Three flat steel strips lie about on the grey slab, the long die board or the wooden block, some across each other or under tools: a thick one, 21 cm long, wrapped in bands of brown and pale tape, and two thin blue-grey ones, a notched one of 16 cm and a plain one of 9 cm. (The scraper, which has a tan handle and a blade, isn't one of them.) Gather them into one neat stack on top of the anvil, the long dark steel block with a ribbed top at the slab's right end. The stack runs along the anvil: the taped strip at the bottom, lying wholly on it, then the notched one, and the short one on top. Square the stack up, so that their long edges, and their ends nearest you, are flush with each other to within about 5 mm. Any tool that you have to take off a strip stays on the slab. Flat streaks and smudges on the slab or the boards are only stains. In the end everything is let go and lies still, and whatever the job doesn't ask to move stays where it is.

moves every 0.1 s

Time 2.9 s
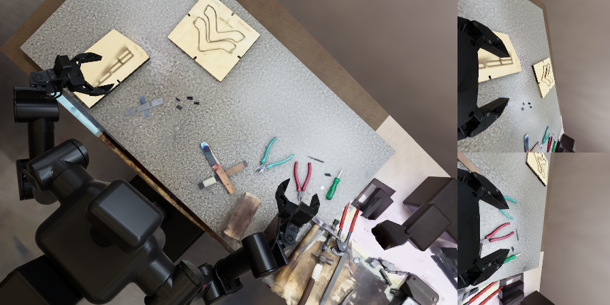C587 R564802237539560570586502450103e477791152 L392803340573560533540501409104e340782236

R493499501499499499500 L504503495502502502495
R485498502498498498500 L507506490504504504495
R472500504490489490492 L510509484511513512490
R462501505483481483492 L510511482518520519492e466468487
R460505504477474479489 L510512480520527523489e454458496
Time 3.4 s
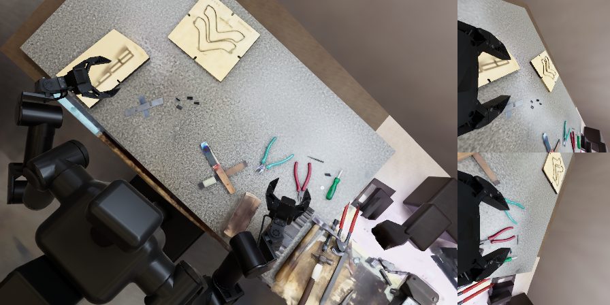C587 R553801239538564566592479468097e481786142 L396805336568566532517528406094e334775233

R464507504474469476492 L507515477520532526492
R467508503474466476492 L508513480521534526490
R467509502474465477494 L508513481519534525493e467465524
R469508501475465478492 L508512482518536524491e469466533
R470506503476463479494 L509511481517538523493
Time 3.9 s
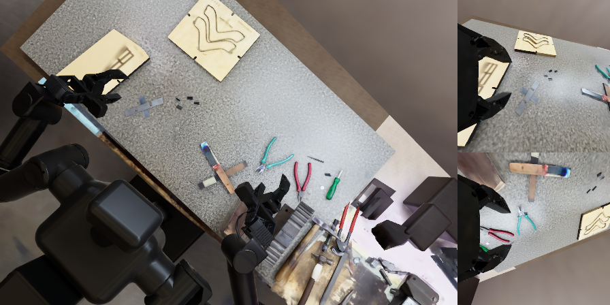C587 R536804241530578555572443541085e505760126 L401811327551583523444553436081e317758244

R472504503477462480492 L509511483515539522491
R474503502478462481495 L509510484513540522493
R476503502479462482492 L508510485512541521490
R477503503480461484494 L509509485511542520493
R478502505482461485492 L508510486509543519493
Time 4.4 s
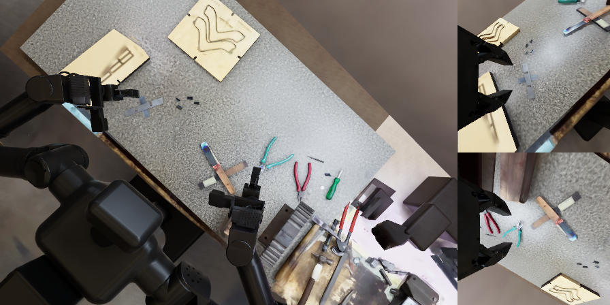C587 R521807242521589540503459591075e518747132 L405816319531594514405531507069e314746272

R479501506483460486495 L509510486507544518500
R477503507484459488493 L507512489505545517500
R479503508485459489494 L507512490504546517500
R478504508486458491495 L506513493502545516500
R477505509486457493500 L506514493500546515500
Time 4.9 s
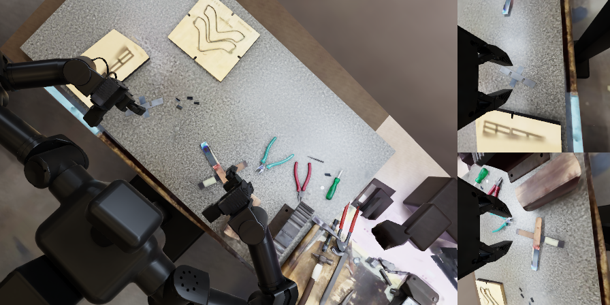C587 R507810243513596524429492570067e524753150 L408822312510599503437504577066e330730307

R478507509487456494500 L505519496499538512500
R478508509488455495500 L504523496499531509500
R479509508488456496500e511485562 L499523495499516506500
R478511508488455497500e508478564 L498518495499505503500
R479513506489455498500 L497511497
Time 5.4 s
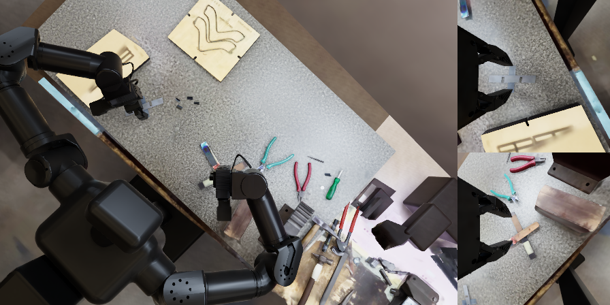C587 R494816245504599509400505494066e528750179 L410831311501600500467500595066e349721321

R476515506490455500500 L498504498
R476523505492465501500
R477529505494474502500e493479540
R489522503498487500500
R497516502500494499500e498495509
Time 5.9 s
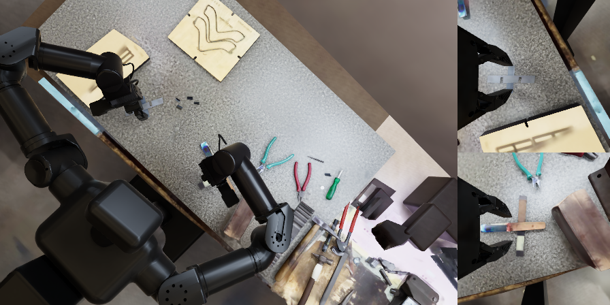C587 R485828247500600500413500450066e524746199 L410832311500600500468500595066e350721322

R498509499e499498503
hold
hold
hold
R500502501500499500484 L500501501500499500468
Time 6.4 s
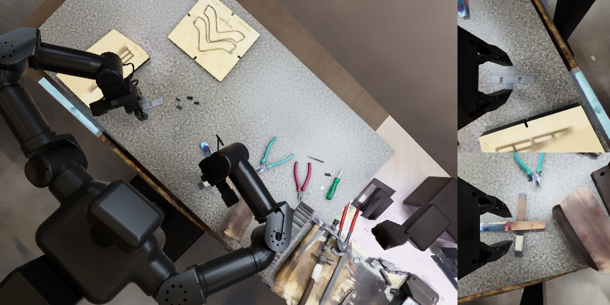C587 R484829247500600500414500449065e524745200 L410832311500600500467500594063e350721322

R500503502500499500484 L501502503500499500468
R500503503500500500488e501492504 L501502503500500500476
R501503503500500500495e502488505 L501502504500500500492
R503501502 L501502503
R502502501 L501502503
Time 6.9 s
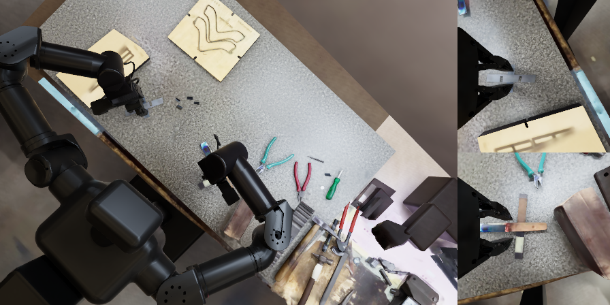C587 R485831248500600500414501448051e525743201 L410833312500600499467501594035e351721322

R501503502 L501502503
R500503502e502485506 L501502503
R500503503e503481507 L501502503
R505500502 L501502502
R503502501 L501502501
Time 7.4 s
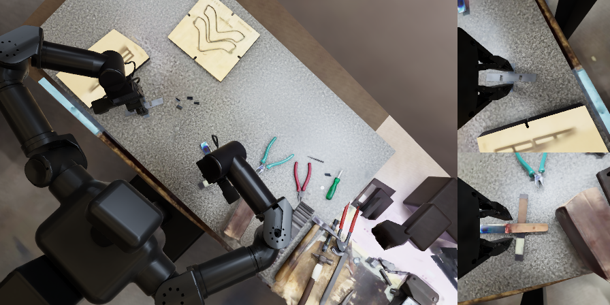C587 R485832250500600500414500448051e525738203 L410834313500600499467501594035e352721322

R501503501 L500502501
R500504501e501484507 L500503501
R500504501e501480508 L500503501
R505501500 L500503501
R503500500 L500503501
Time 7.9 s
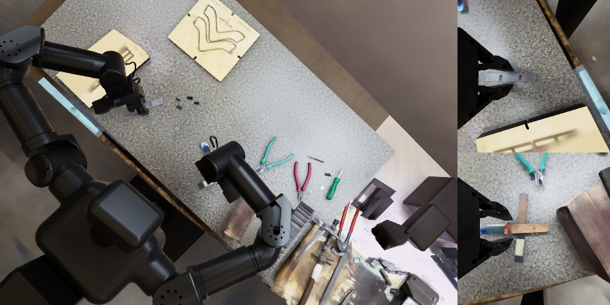C587 R485833250500600500414500448051e526734204 L411835313500600499467501594035e352721323

Re500488505 L500503501
Re500485506 L499503500
R500500500500500500500 L500500500
R500500500500500500500
L500499500
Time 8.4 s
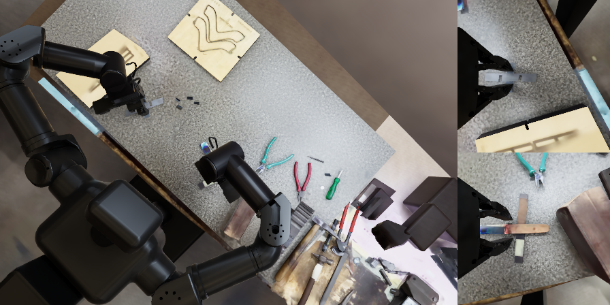C587 R486833250501600500415501448051e526731205 L411835313500600499467501594035e353721323

L500498500
hold
hold
hold
hold
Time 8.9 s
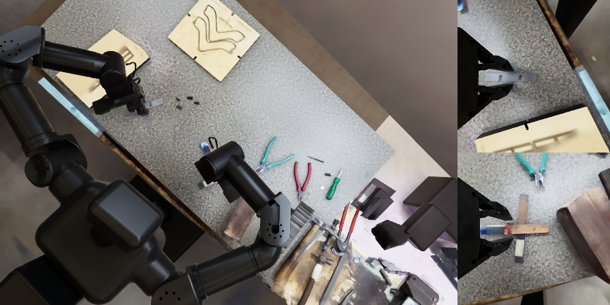C587 R486833250501600500414501448051e526730206 L411835313500600499467500594035e352721323

hold
hold
hold
R500501500500500500460 L500500500500500500465
R500502500500500500460 L500500500500500500465
R500502500500500500460 L500499500500500500475
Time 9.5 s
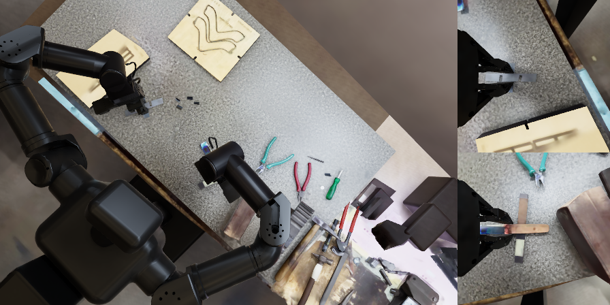C587 R485833250500600500414500448029e526730206 L410835313500600500467500594025e352721323

R500501500500500500472 L500499501500500500476
R500496501500500500472e500487503 L501492501500500500476
R501491501500500500472e500483504 L500485500
R506480508 L508471495500498499490
R507472515 L514460489500495499490
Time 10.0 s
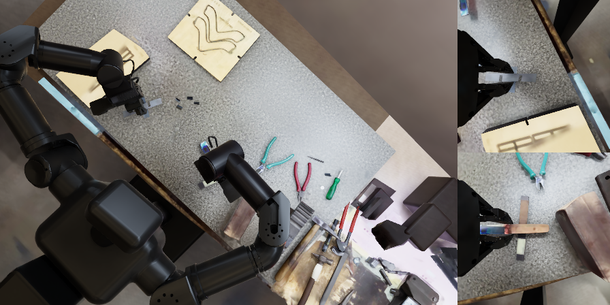C587 R486829251500600499415499448029e525725208 L411826310499600499464501593025e352720322

R513478534 L532472475501491499490
R517488546 L545489460501487499490
R518495550e482488527 L544499449500488501490
R517498549e479487528 L542502447500489501490
R521500548 L542503447499489501490
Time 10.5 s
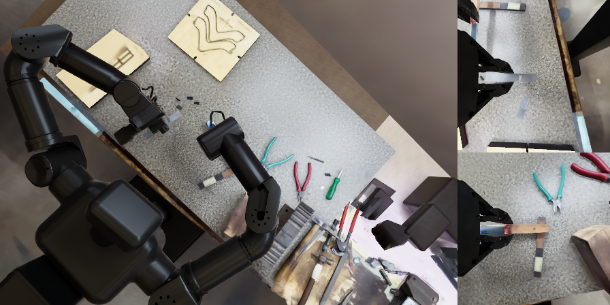C587 R494825273499600500415499448029e517719219 L435821290501600501441500581025e371717327

R520501548 L542503446499489502490
R515510538 L543503446499489501490
R513518529 L544503444499489501490
R507521513 L536515452499490501490
R503520505 L530527460499492500490
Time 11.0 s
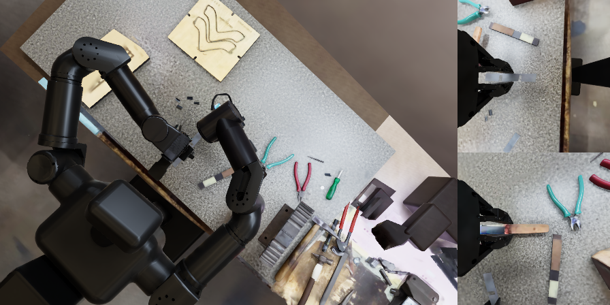C587 R500831288501600501415501448029e508722228 L457824267501600501424500565025e403723325

R501515500 L515531474499496501490
R498512499 L506528484
R499506501 L502521494
R499502501 L500515496
R499500501500500501516 L500508498
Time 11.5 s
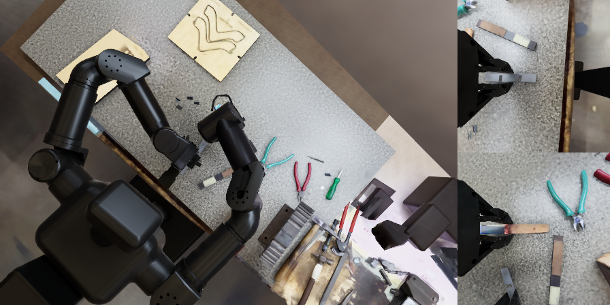C587 R500835288500600500415500448030e508726228 L460834261500600500423500563025e412731322

R499500501500500501516e501508498 L499504499
R500500501500500500514e502509498 L500502500500499500518
R496501499500501501507 L500502500500499500518
L500501500500500500516
L500501500500500500507
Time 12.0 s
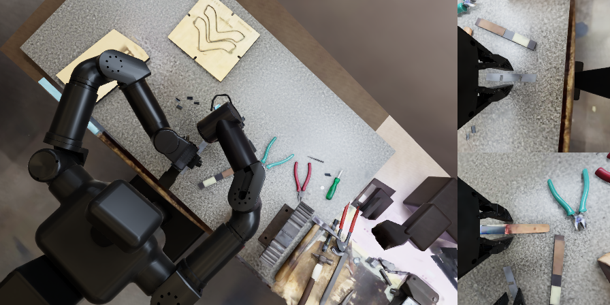C587 R500835288500600500415500448045e508728228 L460835261500600500422500563041e412732321

hold
hold
hold
hold
hold
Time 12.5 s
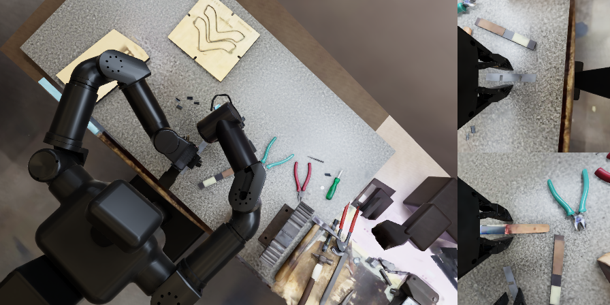C587 R500835288500600500415500448045e508728228 L460835261500600500422500563042e411731322

hold
R501493500 L500493500
R501486500 L500485501
R499475494500511500500 L491474511500494500500
R497467486500521500500 L482467522500489500500
R494477477501533502500 L468478537500481499500
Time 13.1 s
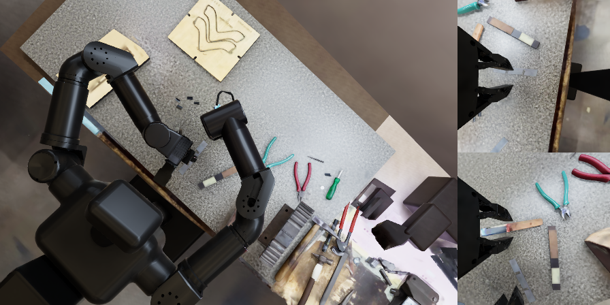C587 R499825284502600500406502465045e512728224 L454826267500600500416500554042e401728325

R492490468501542502500 L459491547500475499500
R491497453500553502500e544506445 L450498550500473500500
R495496441498563500500e553504424 L452498550500472500500
R500496424493571499500e553508407 L451498549500472500500
R501498409490573501500e545515399 L452498550500472500500
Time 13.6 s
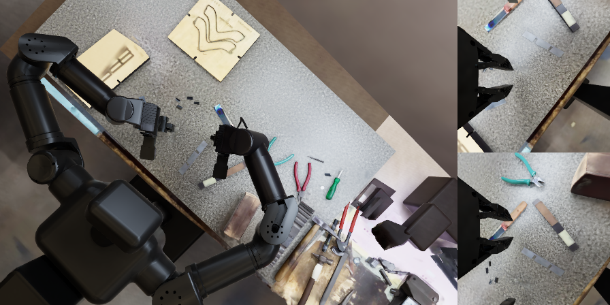C587 R494823275500600509404497529045e525733204 L430825292500600500400500509042e361726325

R495502404489570503500e532520399 L452498549500472500500
R489502408490566504500e519523406 L454498550500472499500
R486511423493554503500e508524425 L462509541500480499500
R486519437495542503500e500523443 L471519532501487500500
R488521461497522502500e497517468 L483519516500494501500
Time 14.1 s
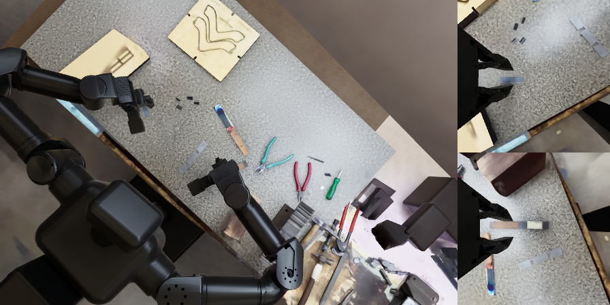C587 R492828246501600501456499590045e532741173 L412829312500600500403500475042e334728311

R492518483498504502500 L492516505
R498509497 L498509501
R501504498 L499503499
hold
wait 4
R500502500 L499501499500500499492
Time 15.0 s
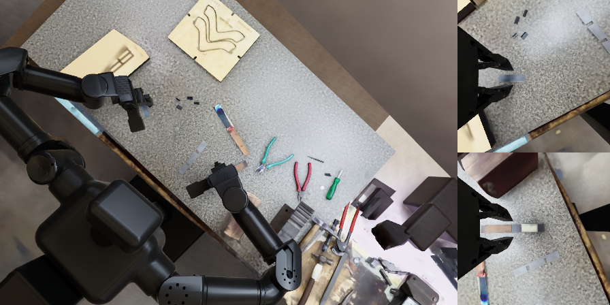C587 R490831243499600500457500590045e531744171 L411832313500600500403500475041e335728312

R500503500 L499502499500500499492
R500504499 L498503499500499500494
R500503500 L499502499
R500503500499501499500 L499502499
R501503500 L500502500
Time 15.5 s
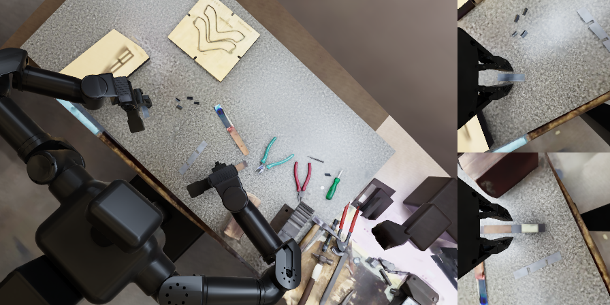C587 R491833243500600500458501591045e531744171 L410833312500600500403500474035e334729311

R500504499 L499503500
R500503500 L499502501
R500503500 L499503501
R500504500 L500503501
R499504500 L499503501
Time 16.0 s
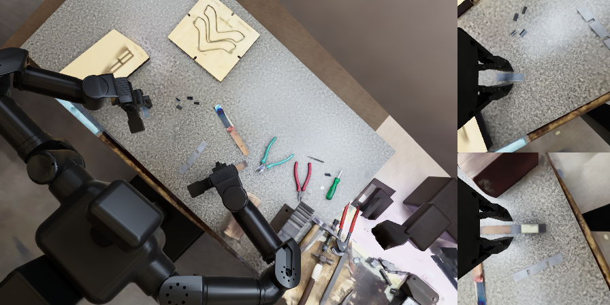C587 R491835243500600499458501591045e531745171 L410835312500600500403500474035e335729312

R499503500 L499502501
L500503501
L500503501
L499503501
L499503500
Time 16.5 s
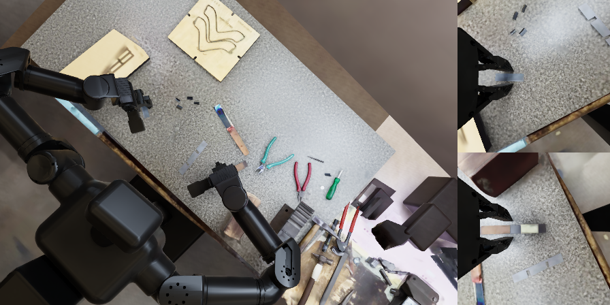C587 R491835243500600499458501591045e531745171 L410836312500600500403500474035e335729312

L500504500
L500500500
L500500500
hold
hold
hold
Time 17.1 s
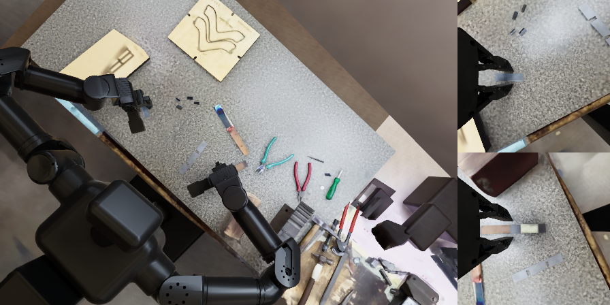C587 R491835243500600499458501591045e531745171 L410836312500600500403500474035e335729312

R500500500500500500460 L500500500500500500465
R500500500500500500460 L500500500500500500465
R500500500500500500465 L499500500500500500476
R500499500500500500475 L499500500500500500478
R500492500500500500475 L499494500500500500478
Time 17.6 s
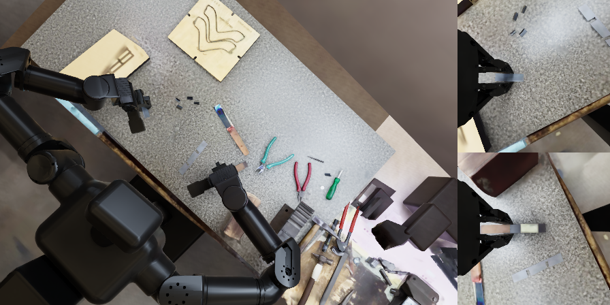C587 R491835243500600499458501591026e531744171 L410835312500600500403500474023e335729312

R500485500500500500475 L499488500500500500478
R504466499501499500490 L506471499500502499490
R508451497501498500490 L510459497501503499490
R523446487502493499490 L528468482501509498490
R534449477502489499490 L543482466501514498490
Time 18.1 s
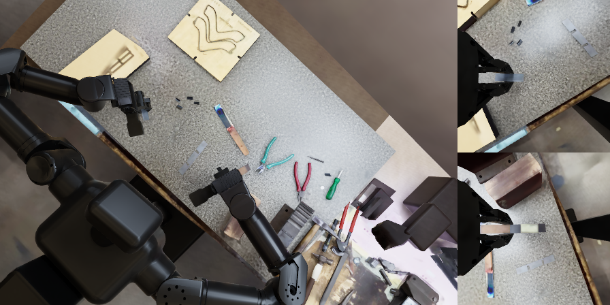C587 R495817237499600498450501587026e532736162 L416823306499600500402499481023e338728313

R546460467501490499490 L549492457501518499490
R551470463502490499490 L548497454500519499490
R555480460502491499490 L547499453500520500490
R554485458501490499490 L547499453500519500490
R554488457501490499490 L548500452500519499490
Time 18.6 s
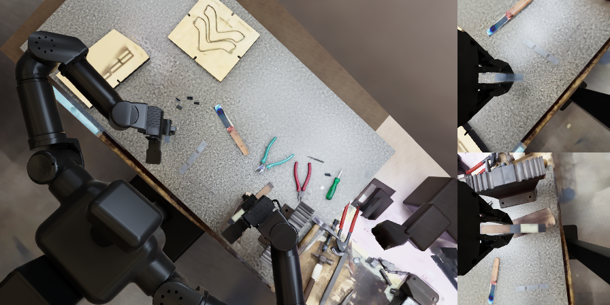C587 R519805215499600499432500573026e528725140 L439822284500600500401500511023e375725327

R554488458501491499490 L548500453500519499490
R554488457501492499490 L548500452500518500490
R554488458501492499490 L549500453500518500490
R547490463500495499490 L548501453499518499490
R539492470 L547503453499518499490
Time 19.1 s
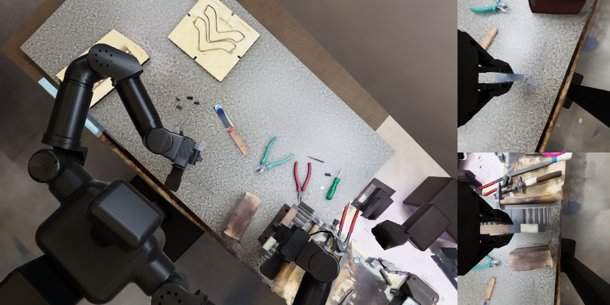C587 R543801193499600499421500562026e524722132 L462822261500600500409500542023e411728322

R526498481 L538515462500514499490
R516503490 L530525470500510499490
R506502496 L516527481500505500490
R502499499 L508523489
L504517495
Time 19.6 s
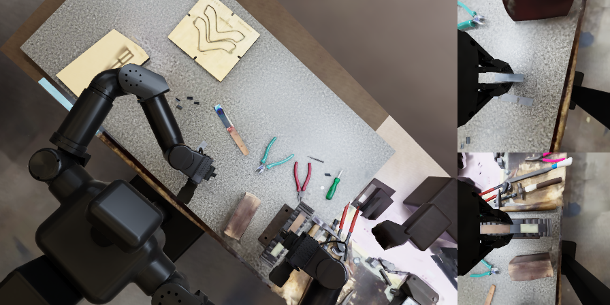C587 R548802189500600499422500562026e524722131 L473833250500600500415500552023e426735313

L503512497
L502506498
L501502498
L502500499499501500518e496508501
L502500500500500500518e495509501
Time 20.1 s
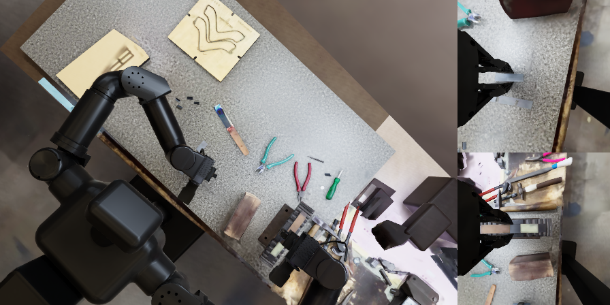C587 R548802189500600499422500562026e524722131 L473835250500600500415500553029e426737312

L500500500500499500516
L500499499500500500507
hold
hold
hold
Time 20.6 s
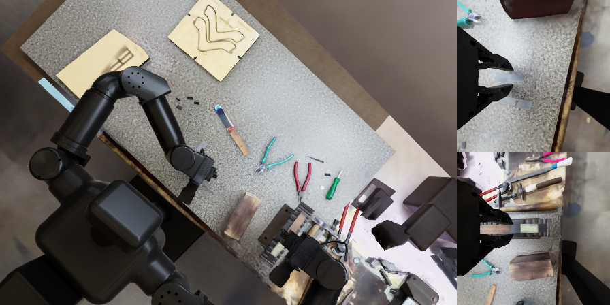C587 R549802189500600499422500562026e524722131 L473835249500600500415500552040e426738312

hold
hold
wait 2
R500503500501499500490
R500506500
R499506499
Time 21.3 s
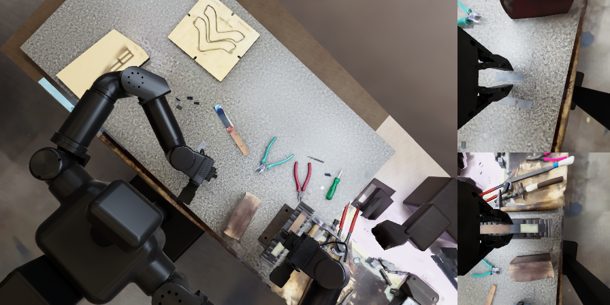C587 R549803189500600501421500562026e523722131 L473835249500600500415500552040e425738312

R499506499
R499507500
R498506500
R498506500
R499506500
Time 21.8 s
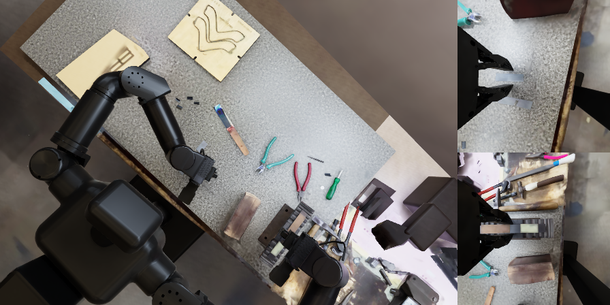C587 R549805189500600500421500562026e523722131 L473835249500600500415500552040e425738312

R499505500
R498504500
R498504501
R498504501
R499504500
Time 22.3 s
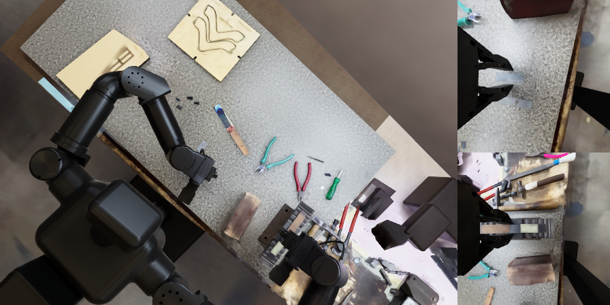C587 R549807189500600501421500562026e523722131 L473835249500600500415500552040e425738312

R500500500
R500500500
hold
hold
R499500500500500500517
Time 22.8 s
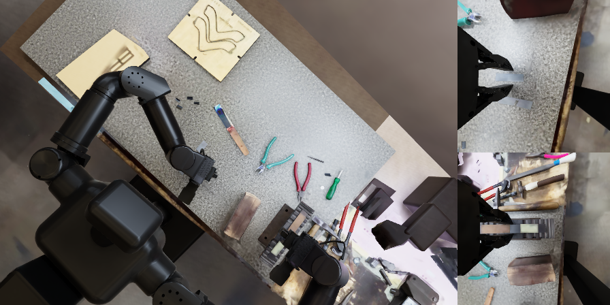C587 R549806189500600501421500562026e524722131 L473835249500600500415500552040e425738312

R499500500500500500517
R499500500500500500515
R499500500500500500506
hold
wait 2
R500494500 L500494500
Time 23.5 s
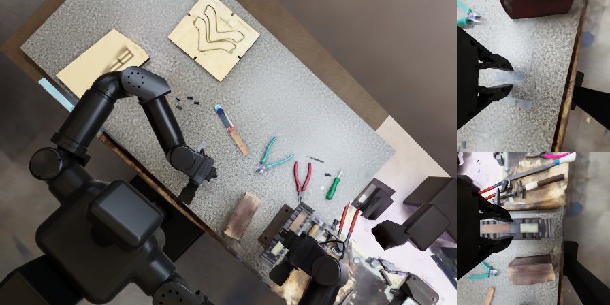C587 R549806189500600501421500562041e524722131 L473835249500600500415500552040e425738313

R499487501 L500488501
R488482510 L495474506
R477481519 L491464512
R463491529 L480466527500500499509
R455501536 L470473539500500499509
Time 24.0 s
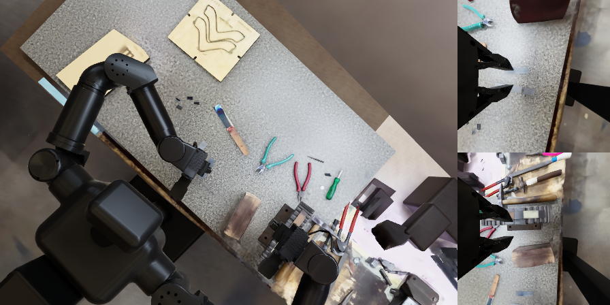C587 R538799199501600501423500563041e524722132 L466822256499600499415500553044e415731319

R449509538 L462481547500499499512
R448514537 L460485549501499499508
R447515537500499501500 L459486549501499500510
R447515537 L460486548500499500507
R448515536 L461486549500498499506
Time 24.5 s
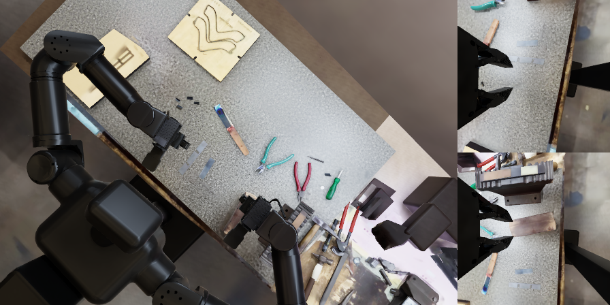C587 R513805220501600501423500564041e529726144 L446815280499600499416500554057e382722328

R448516536e511525542 L461486549
R448517537499499501500e508529547 L462485547
R446517538 L463486547
R447517537 L470488541501497499500
R448519536 L476490534501497499500
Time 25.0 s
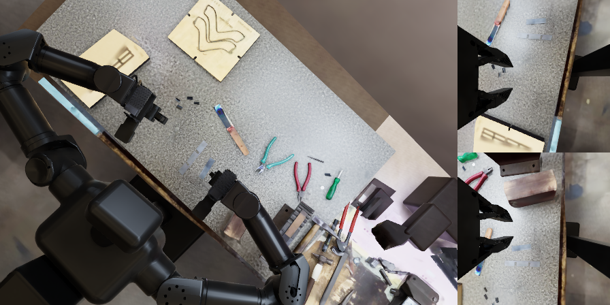C587 R489813240501600501423500564041e532738169 L427809301499600499416500554059e350721322

R448520536 L485493522
R449520537 L491496515
R449520536499500501500 L497497507
R451520535 L500498503
R464525525e480512541
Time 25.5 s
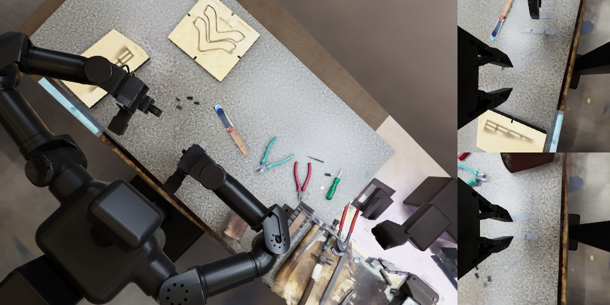C587 R465823258499600500423499564041e525749195 L423808306500600500415500552059e344722319

R477531515e484509527
R492525507
R496518502
R499509500
R499504499
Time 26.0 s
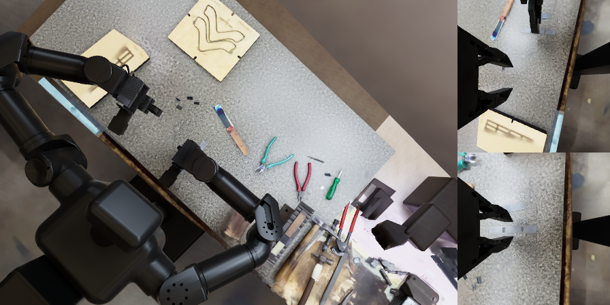C587 R461832261500600500423500564041e521752201 L424808306500600500415500552059e344722318

hold
hold
R499503500500500500494
R498505500500500500494
R498506500500500500495
R498506500
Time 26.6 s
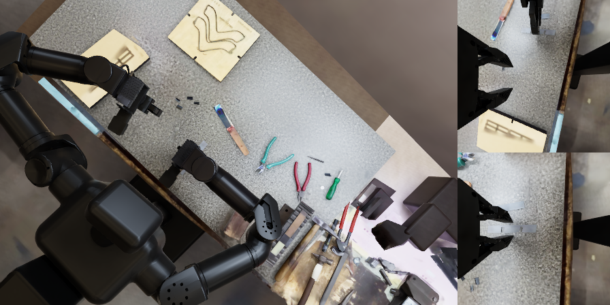C587 R461834261500600500423500564036e520753201 L424808306500600500415500552059e344722318

R499506500
R499506500
R499505500
R499504500
R499503500
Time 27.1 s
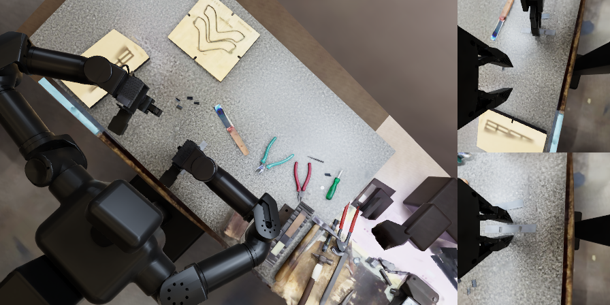C587 R461836261500600500423500564036e520753202 L424808306500600500415500553059e344722318

R500503500
R500500500
hold
R500499500
R500498500
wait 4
R500499500500500500465
R500499500500500500465
R500500500500500500475
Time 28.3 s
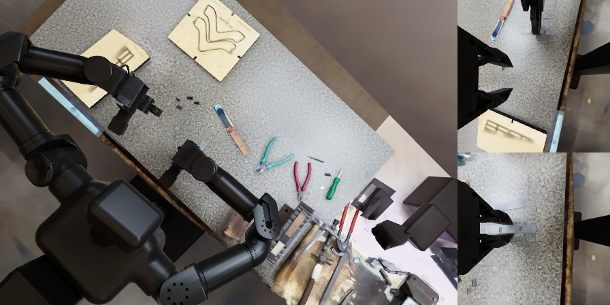C587 R461836261500600500423500564024e520753201 L424808306500600500415500552059e344722318

R501500500500500500477
R501493500500500500477
R500487500500500500477
R503471498
R508460494
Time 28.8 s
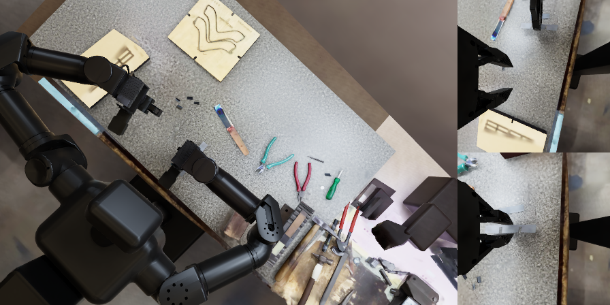C587 R461828259500600499423501564024e522750199 L424808306500600500415500552059e344722318

R523460484
R536467472e527469460
R546477463e526468448
R549483461
R549487459500500499490
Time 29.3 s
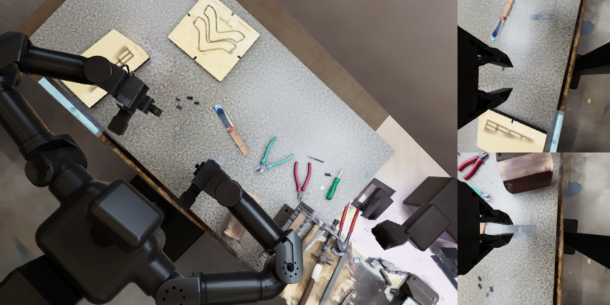C587 R481814242500600500423500563024e532737177 L424808306500600500415500552059e344722318

R548487459
R548486460
R548485460501500500490
R548485460
R550486460
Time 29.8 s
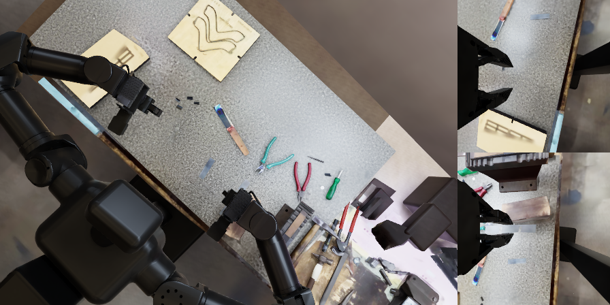C587 R504807220499600500421499562024e530727147 L424808306500600500415500552059e344722318

R550486460
R550486460
R550486460
R550486460500501499490
R549486461
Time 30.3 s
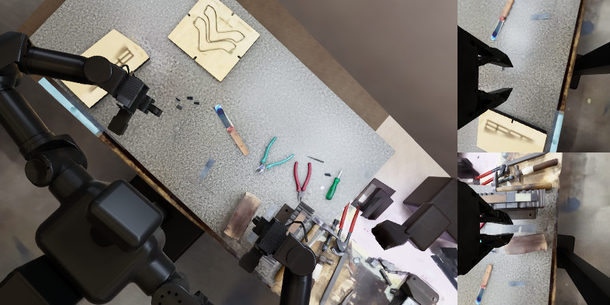C587 R528801199499600500421500561024e523722130 L424808306500600500415500552059e344722318

R548487461
R542492467
R535496473
R522502483
R514505490
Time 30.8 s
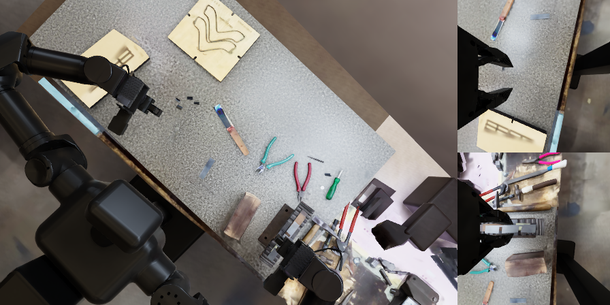C587 R545799185500600500422500562024e520721126 L424808306500600500415500552059e344722318

R506503495
R502501498
hold
hold
R500505499
R500509499
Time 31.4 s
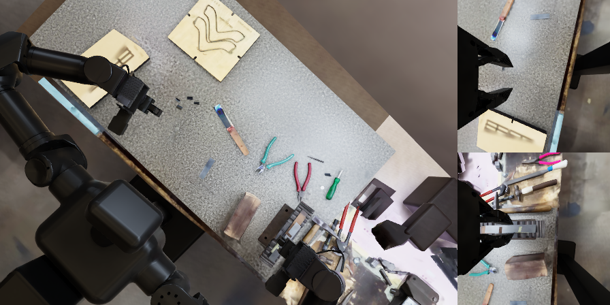C587 R546800184500600500422500562024e520721126 L424808306500600500415500552059e344722318

R499510499
R498510499
R498510499
R498509498
R498505499
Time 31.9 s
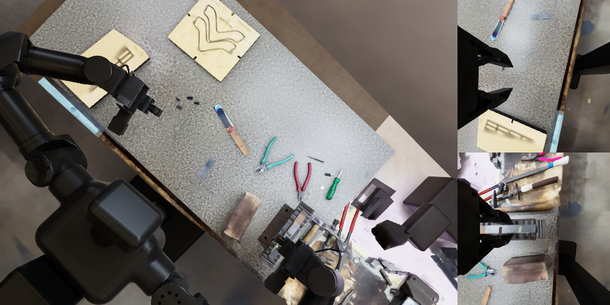C587 R546804184500600500422500562024e520721126 L424808306500600500415500552059e344722318

R499503499
R499502499499499501517
R499501499499499501517
R499501500500500500515
R499501499500500500506
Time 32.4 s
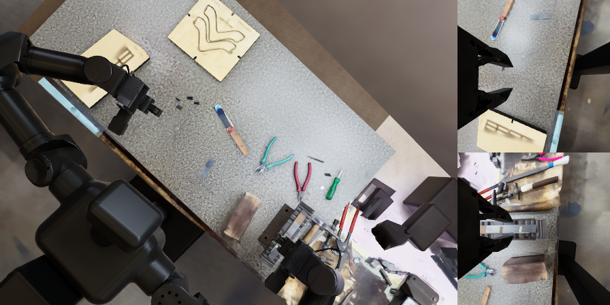C587 R546805184500600500422500562039e520721126 L424808306500600500415500552059e344722318

R499501499
hold
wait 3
R499493501
R497486502
R484485517
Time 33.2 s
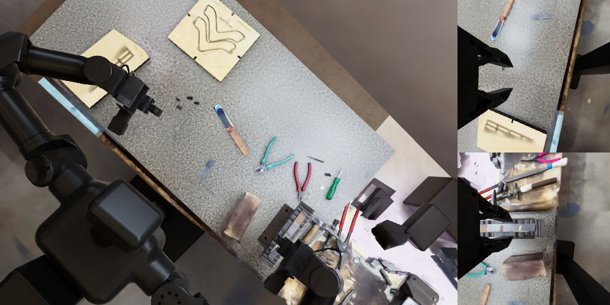C587 R544801185500600500422500562040e520721127 L424808306500600500415500552059e344722318

R470487530
R456498539500497500500
R451506544500496500500
R446512545500496501500
R447514543500496501500
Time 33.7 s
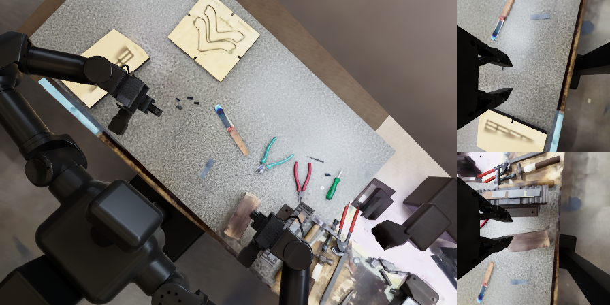C587 R522803207500600500421500561040e525724135 L424808306500600500415500552059e344722318

R447515542500496501500
R447515543500496500500
R447517543499496500500e514527549
R447519542499496501500e510532554
R446523543500497502500
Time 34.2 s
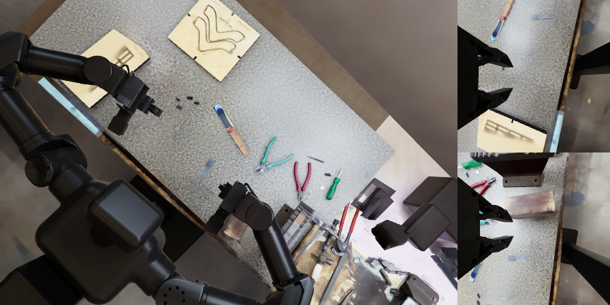C587 R497811230501600500418501557040e532734158 L424808306500600500415500552059e344722318

R448524542500497501500
R450527540500497501500
R451528539500497501500
R463532528
R475536518
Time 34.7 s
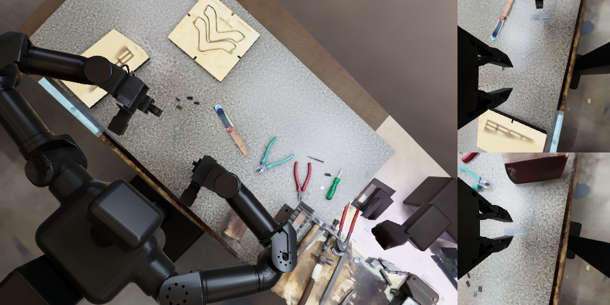C587 R476826249500600501416500554040e529747184 L424808306500600500415500552059e344722318

R488529507
R495519501
R500509500
R500503500
hold
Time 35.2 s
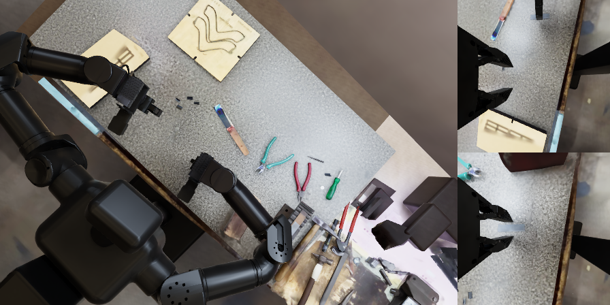C587 R474833250500600500416500554040e526751187 L424808306500600500415500552059e344722318

hold
R501502500500500499495
R503505500500500499495
R504506499
R502505500
R501505500
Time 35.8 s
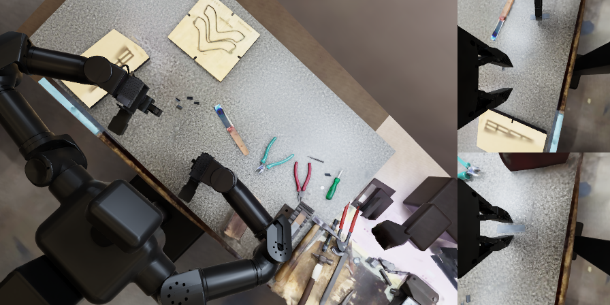C587 R475835250500600500416500554035e526751187 L424808306500600500415500552059e344722318

R501504500
R500503499
R500503500
R500503500
R500500500
hold
R500499500
R500498499
hold
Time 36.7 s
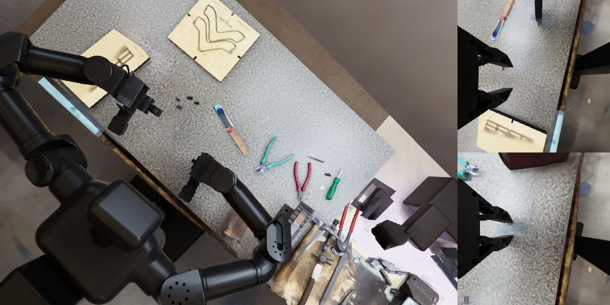C587 R475836250500600500416500554035e526752187 L424808306500600500415500552059e344722318

hold
hold
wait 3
R501499501500500500465
R501500501500500500465
R501500501500500500475
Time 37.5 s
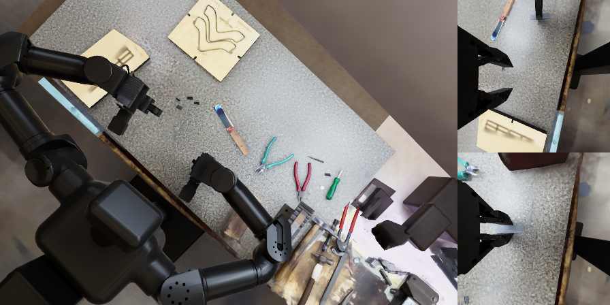C587 R475835250500600500416500554022e526751187 L424808306500600500415500552059e344722318

R500500501500500500479
R500494501500500500479
R500487500500500500479
R503472498
R506460494
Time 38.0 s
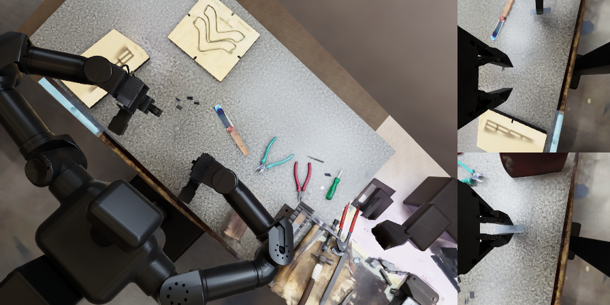C587 R475828248500600499416501554022e528748184 L424808306500600500415500552059e344722318

R519458483
R530461471502501500490
R539469462501503499490
R541476459
R541481456500502500490
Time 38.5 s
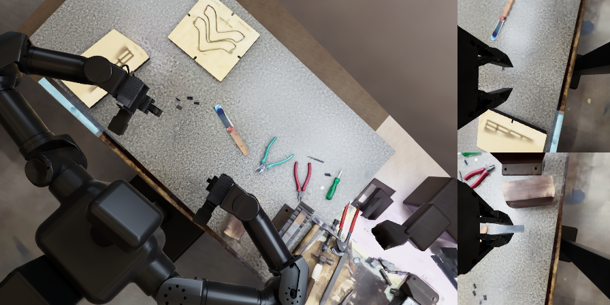C587 R491812231500600500417500556022e532736162 L424808306500600500415500552059e344722318

R542482456500503500490
R543483456501503499490
R543484456501503499490
R542486455500503500490
R544487455500504500490
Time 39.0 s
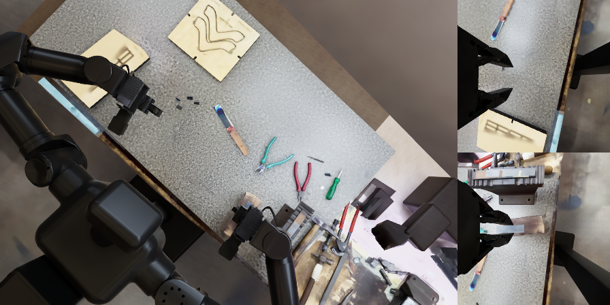C587 R512804207500600500419500558022e525725134 L424808306500600500415500552059e344722318

R544487455500504500490
R544487455500504500490
R543488456500503499490
R544488457500503499490
R537492464
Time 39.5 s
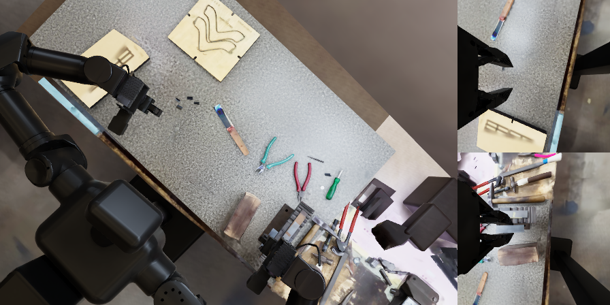C587 R533798184499600500421500561022e516720121 L424808306500600500415500552059e344722318

R531497470
R519502480
R511505489
R504504495
R501501498
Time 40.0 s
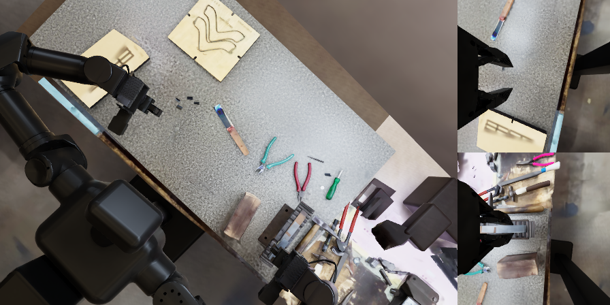C587 R540799177500600500421500562022e514720119 L424808306500600500415500552059e344722318

hold
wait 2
R499505499
R499509499
R498510500
R498509500
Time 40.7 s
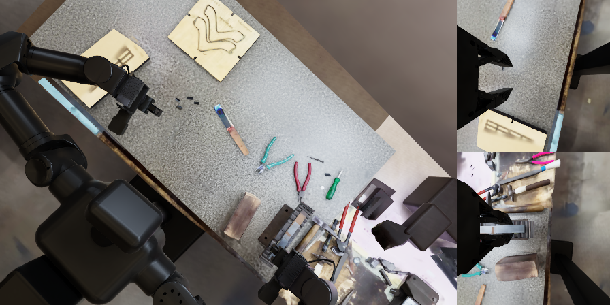C587 R540802177500600500422500562022e514720119 L424808306500600500415500552059e344722318

R499508500
R499507500
R499504500
R499502500
R499501500500500500517
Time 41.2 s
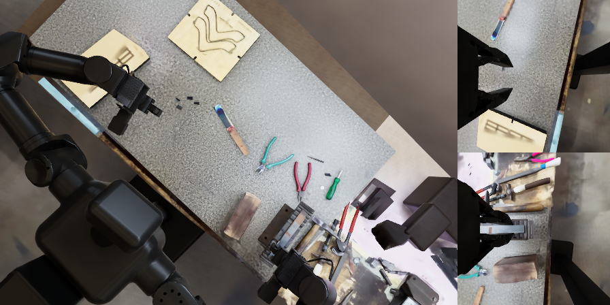C587 R540804177500600500422500562023e514720119 L424808306500600500415500552059e344722318

R499500500500500500517
R499500500500500500514
R499500500500500500506
hold
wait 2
R500494500
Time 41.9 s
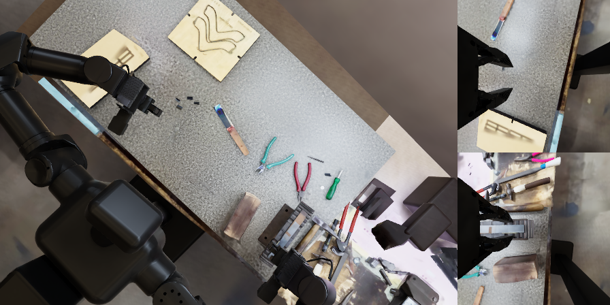C587 R540804177500600500422500562037e514720119 L424808306500600500415500552059e344722318

R500489500
R502476505500500500522
R501465509500500500522
R500468517501500499527
R498475521501500499517
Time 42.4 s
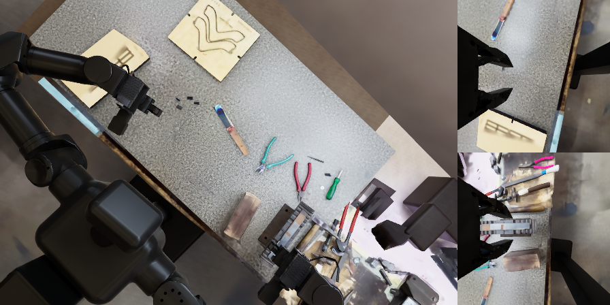C587 R539790181500600500422500563063e516720121 L424808306500600500415500552059e344722318

R498484518500499500510
R499491512
R500496506
R500499503
hold
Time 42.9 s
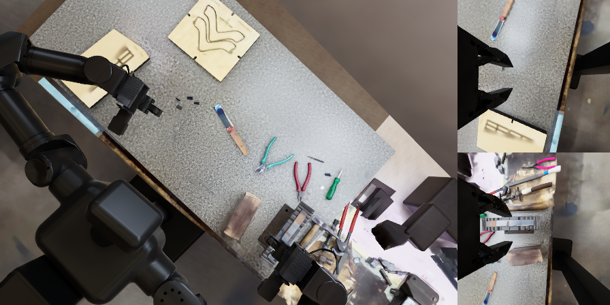C587 R538787185500600500422500562070e518720123 L424808306500600500415500552059e344722318

hold
hold
hold
hold
hold
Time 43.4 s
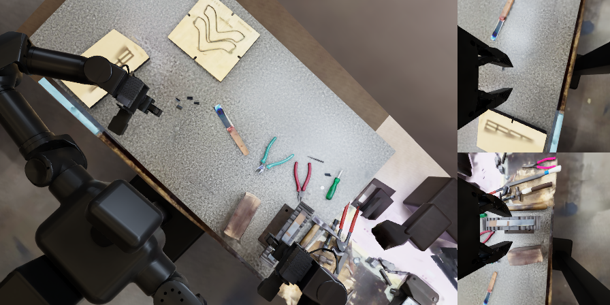C587 R538787186500600500421500562070e518720123 L424808306500600500415500552059e344722318

hold
hold
hold
hold
hold
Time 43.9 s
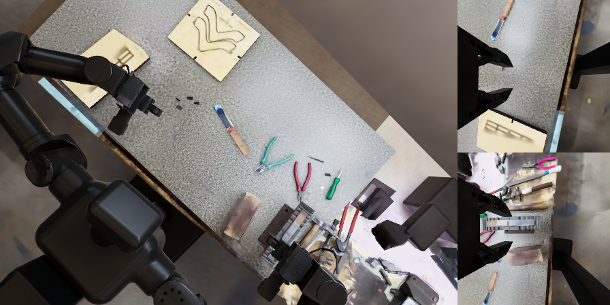C587 R538787186500600500421500562070e518720123 L424808306500600500415500552059e344722318

hold
hold
hold
hold
hold
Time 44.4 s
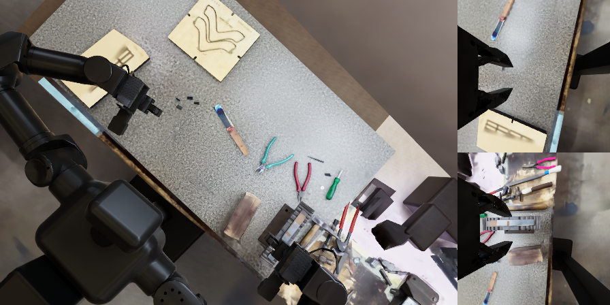C587 R538787186500600500421500562070e518720123 L424808306500600500415500552059e344722318

done
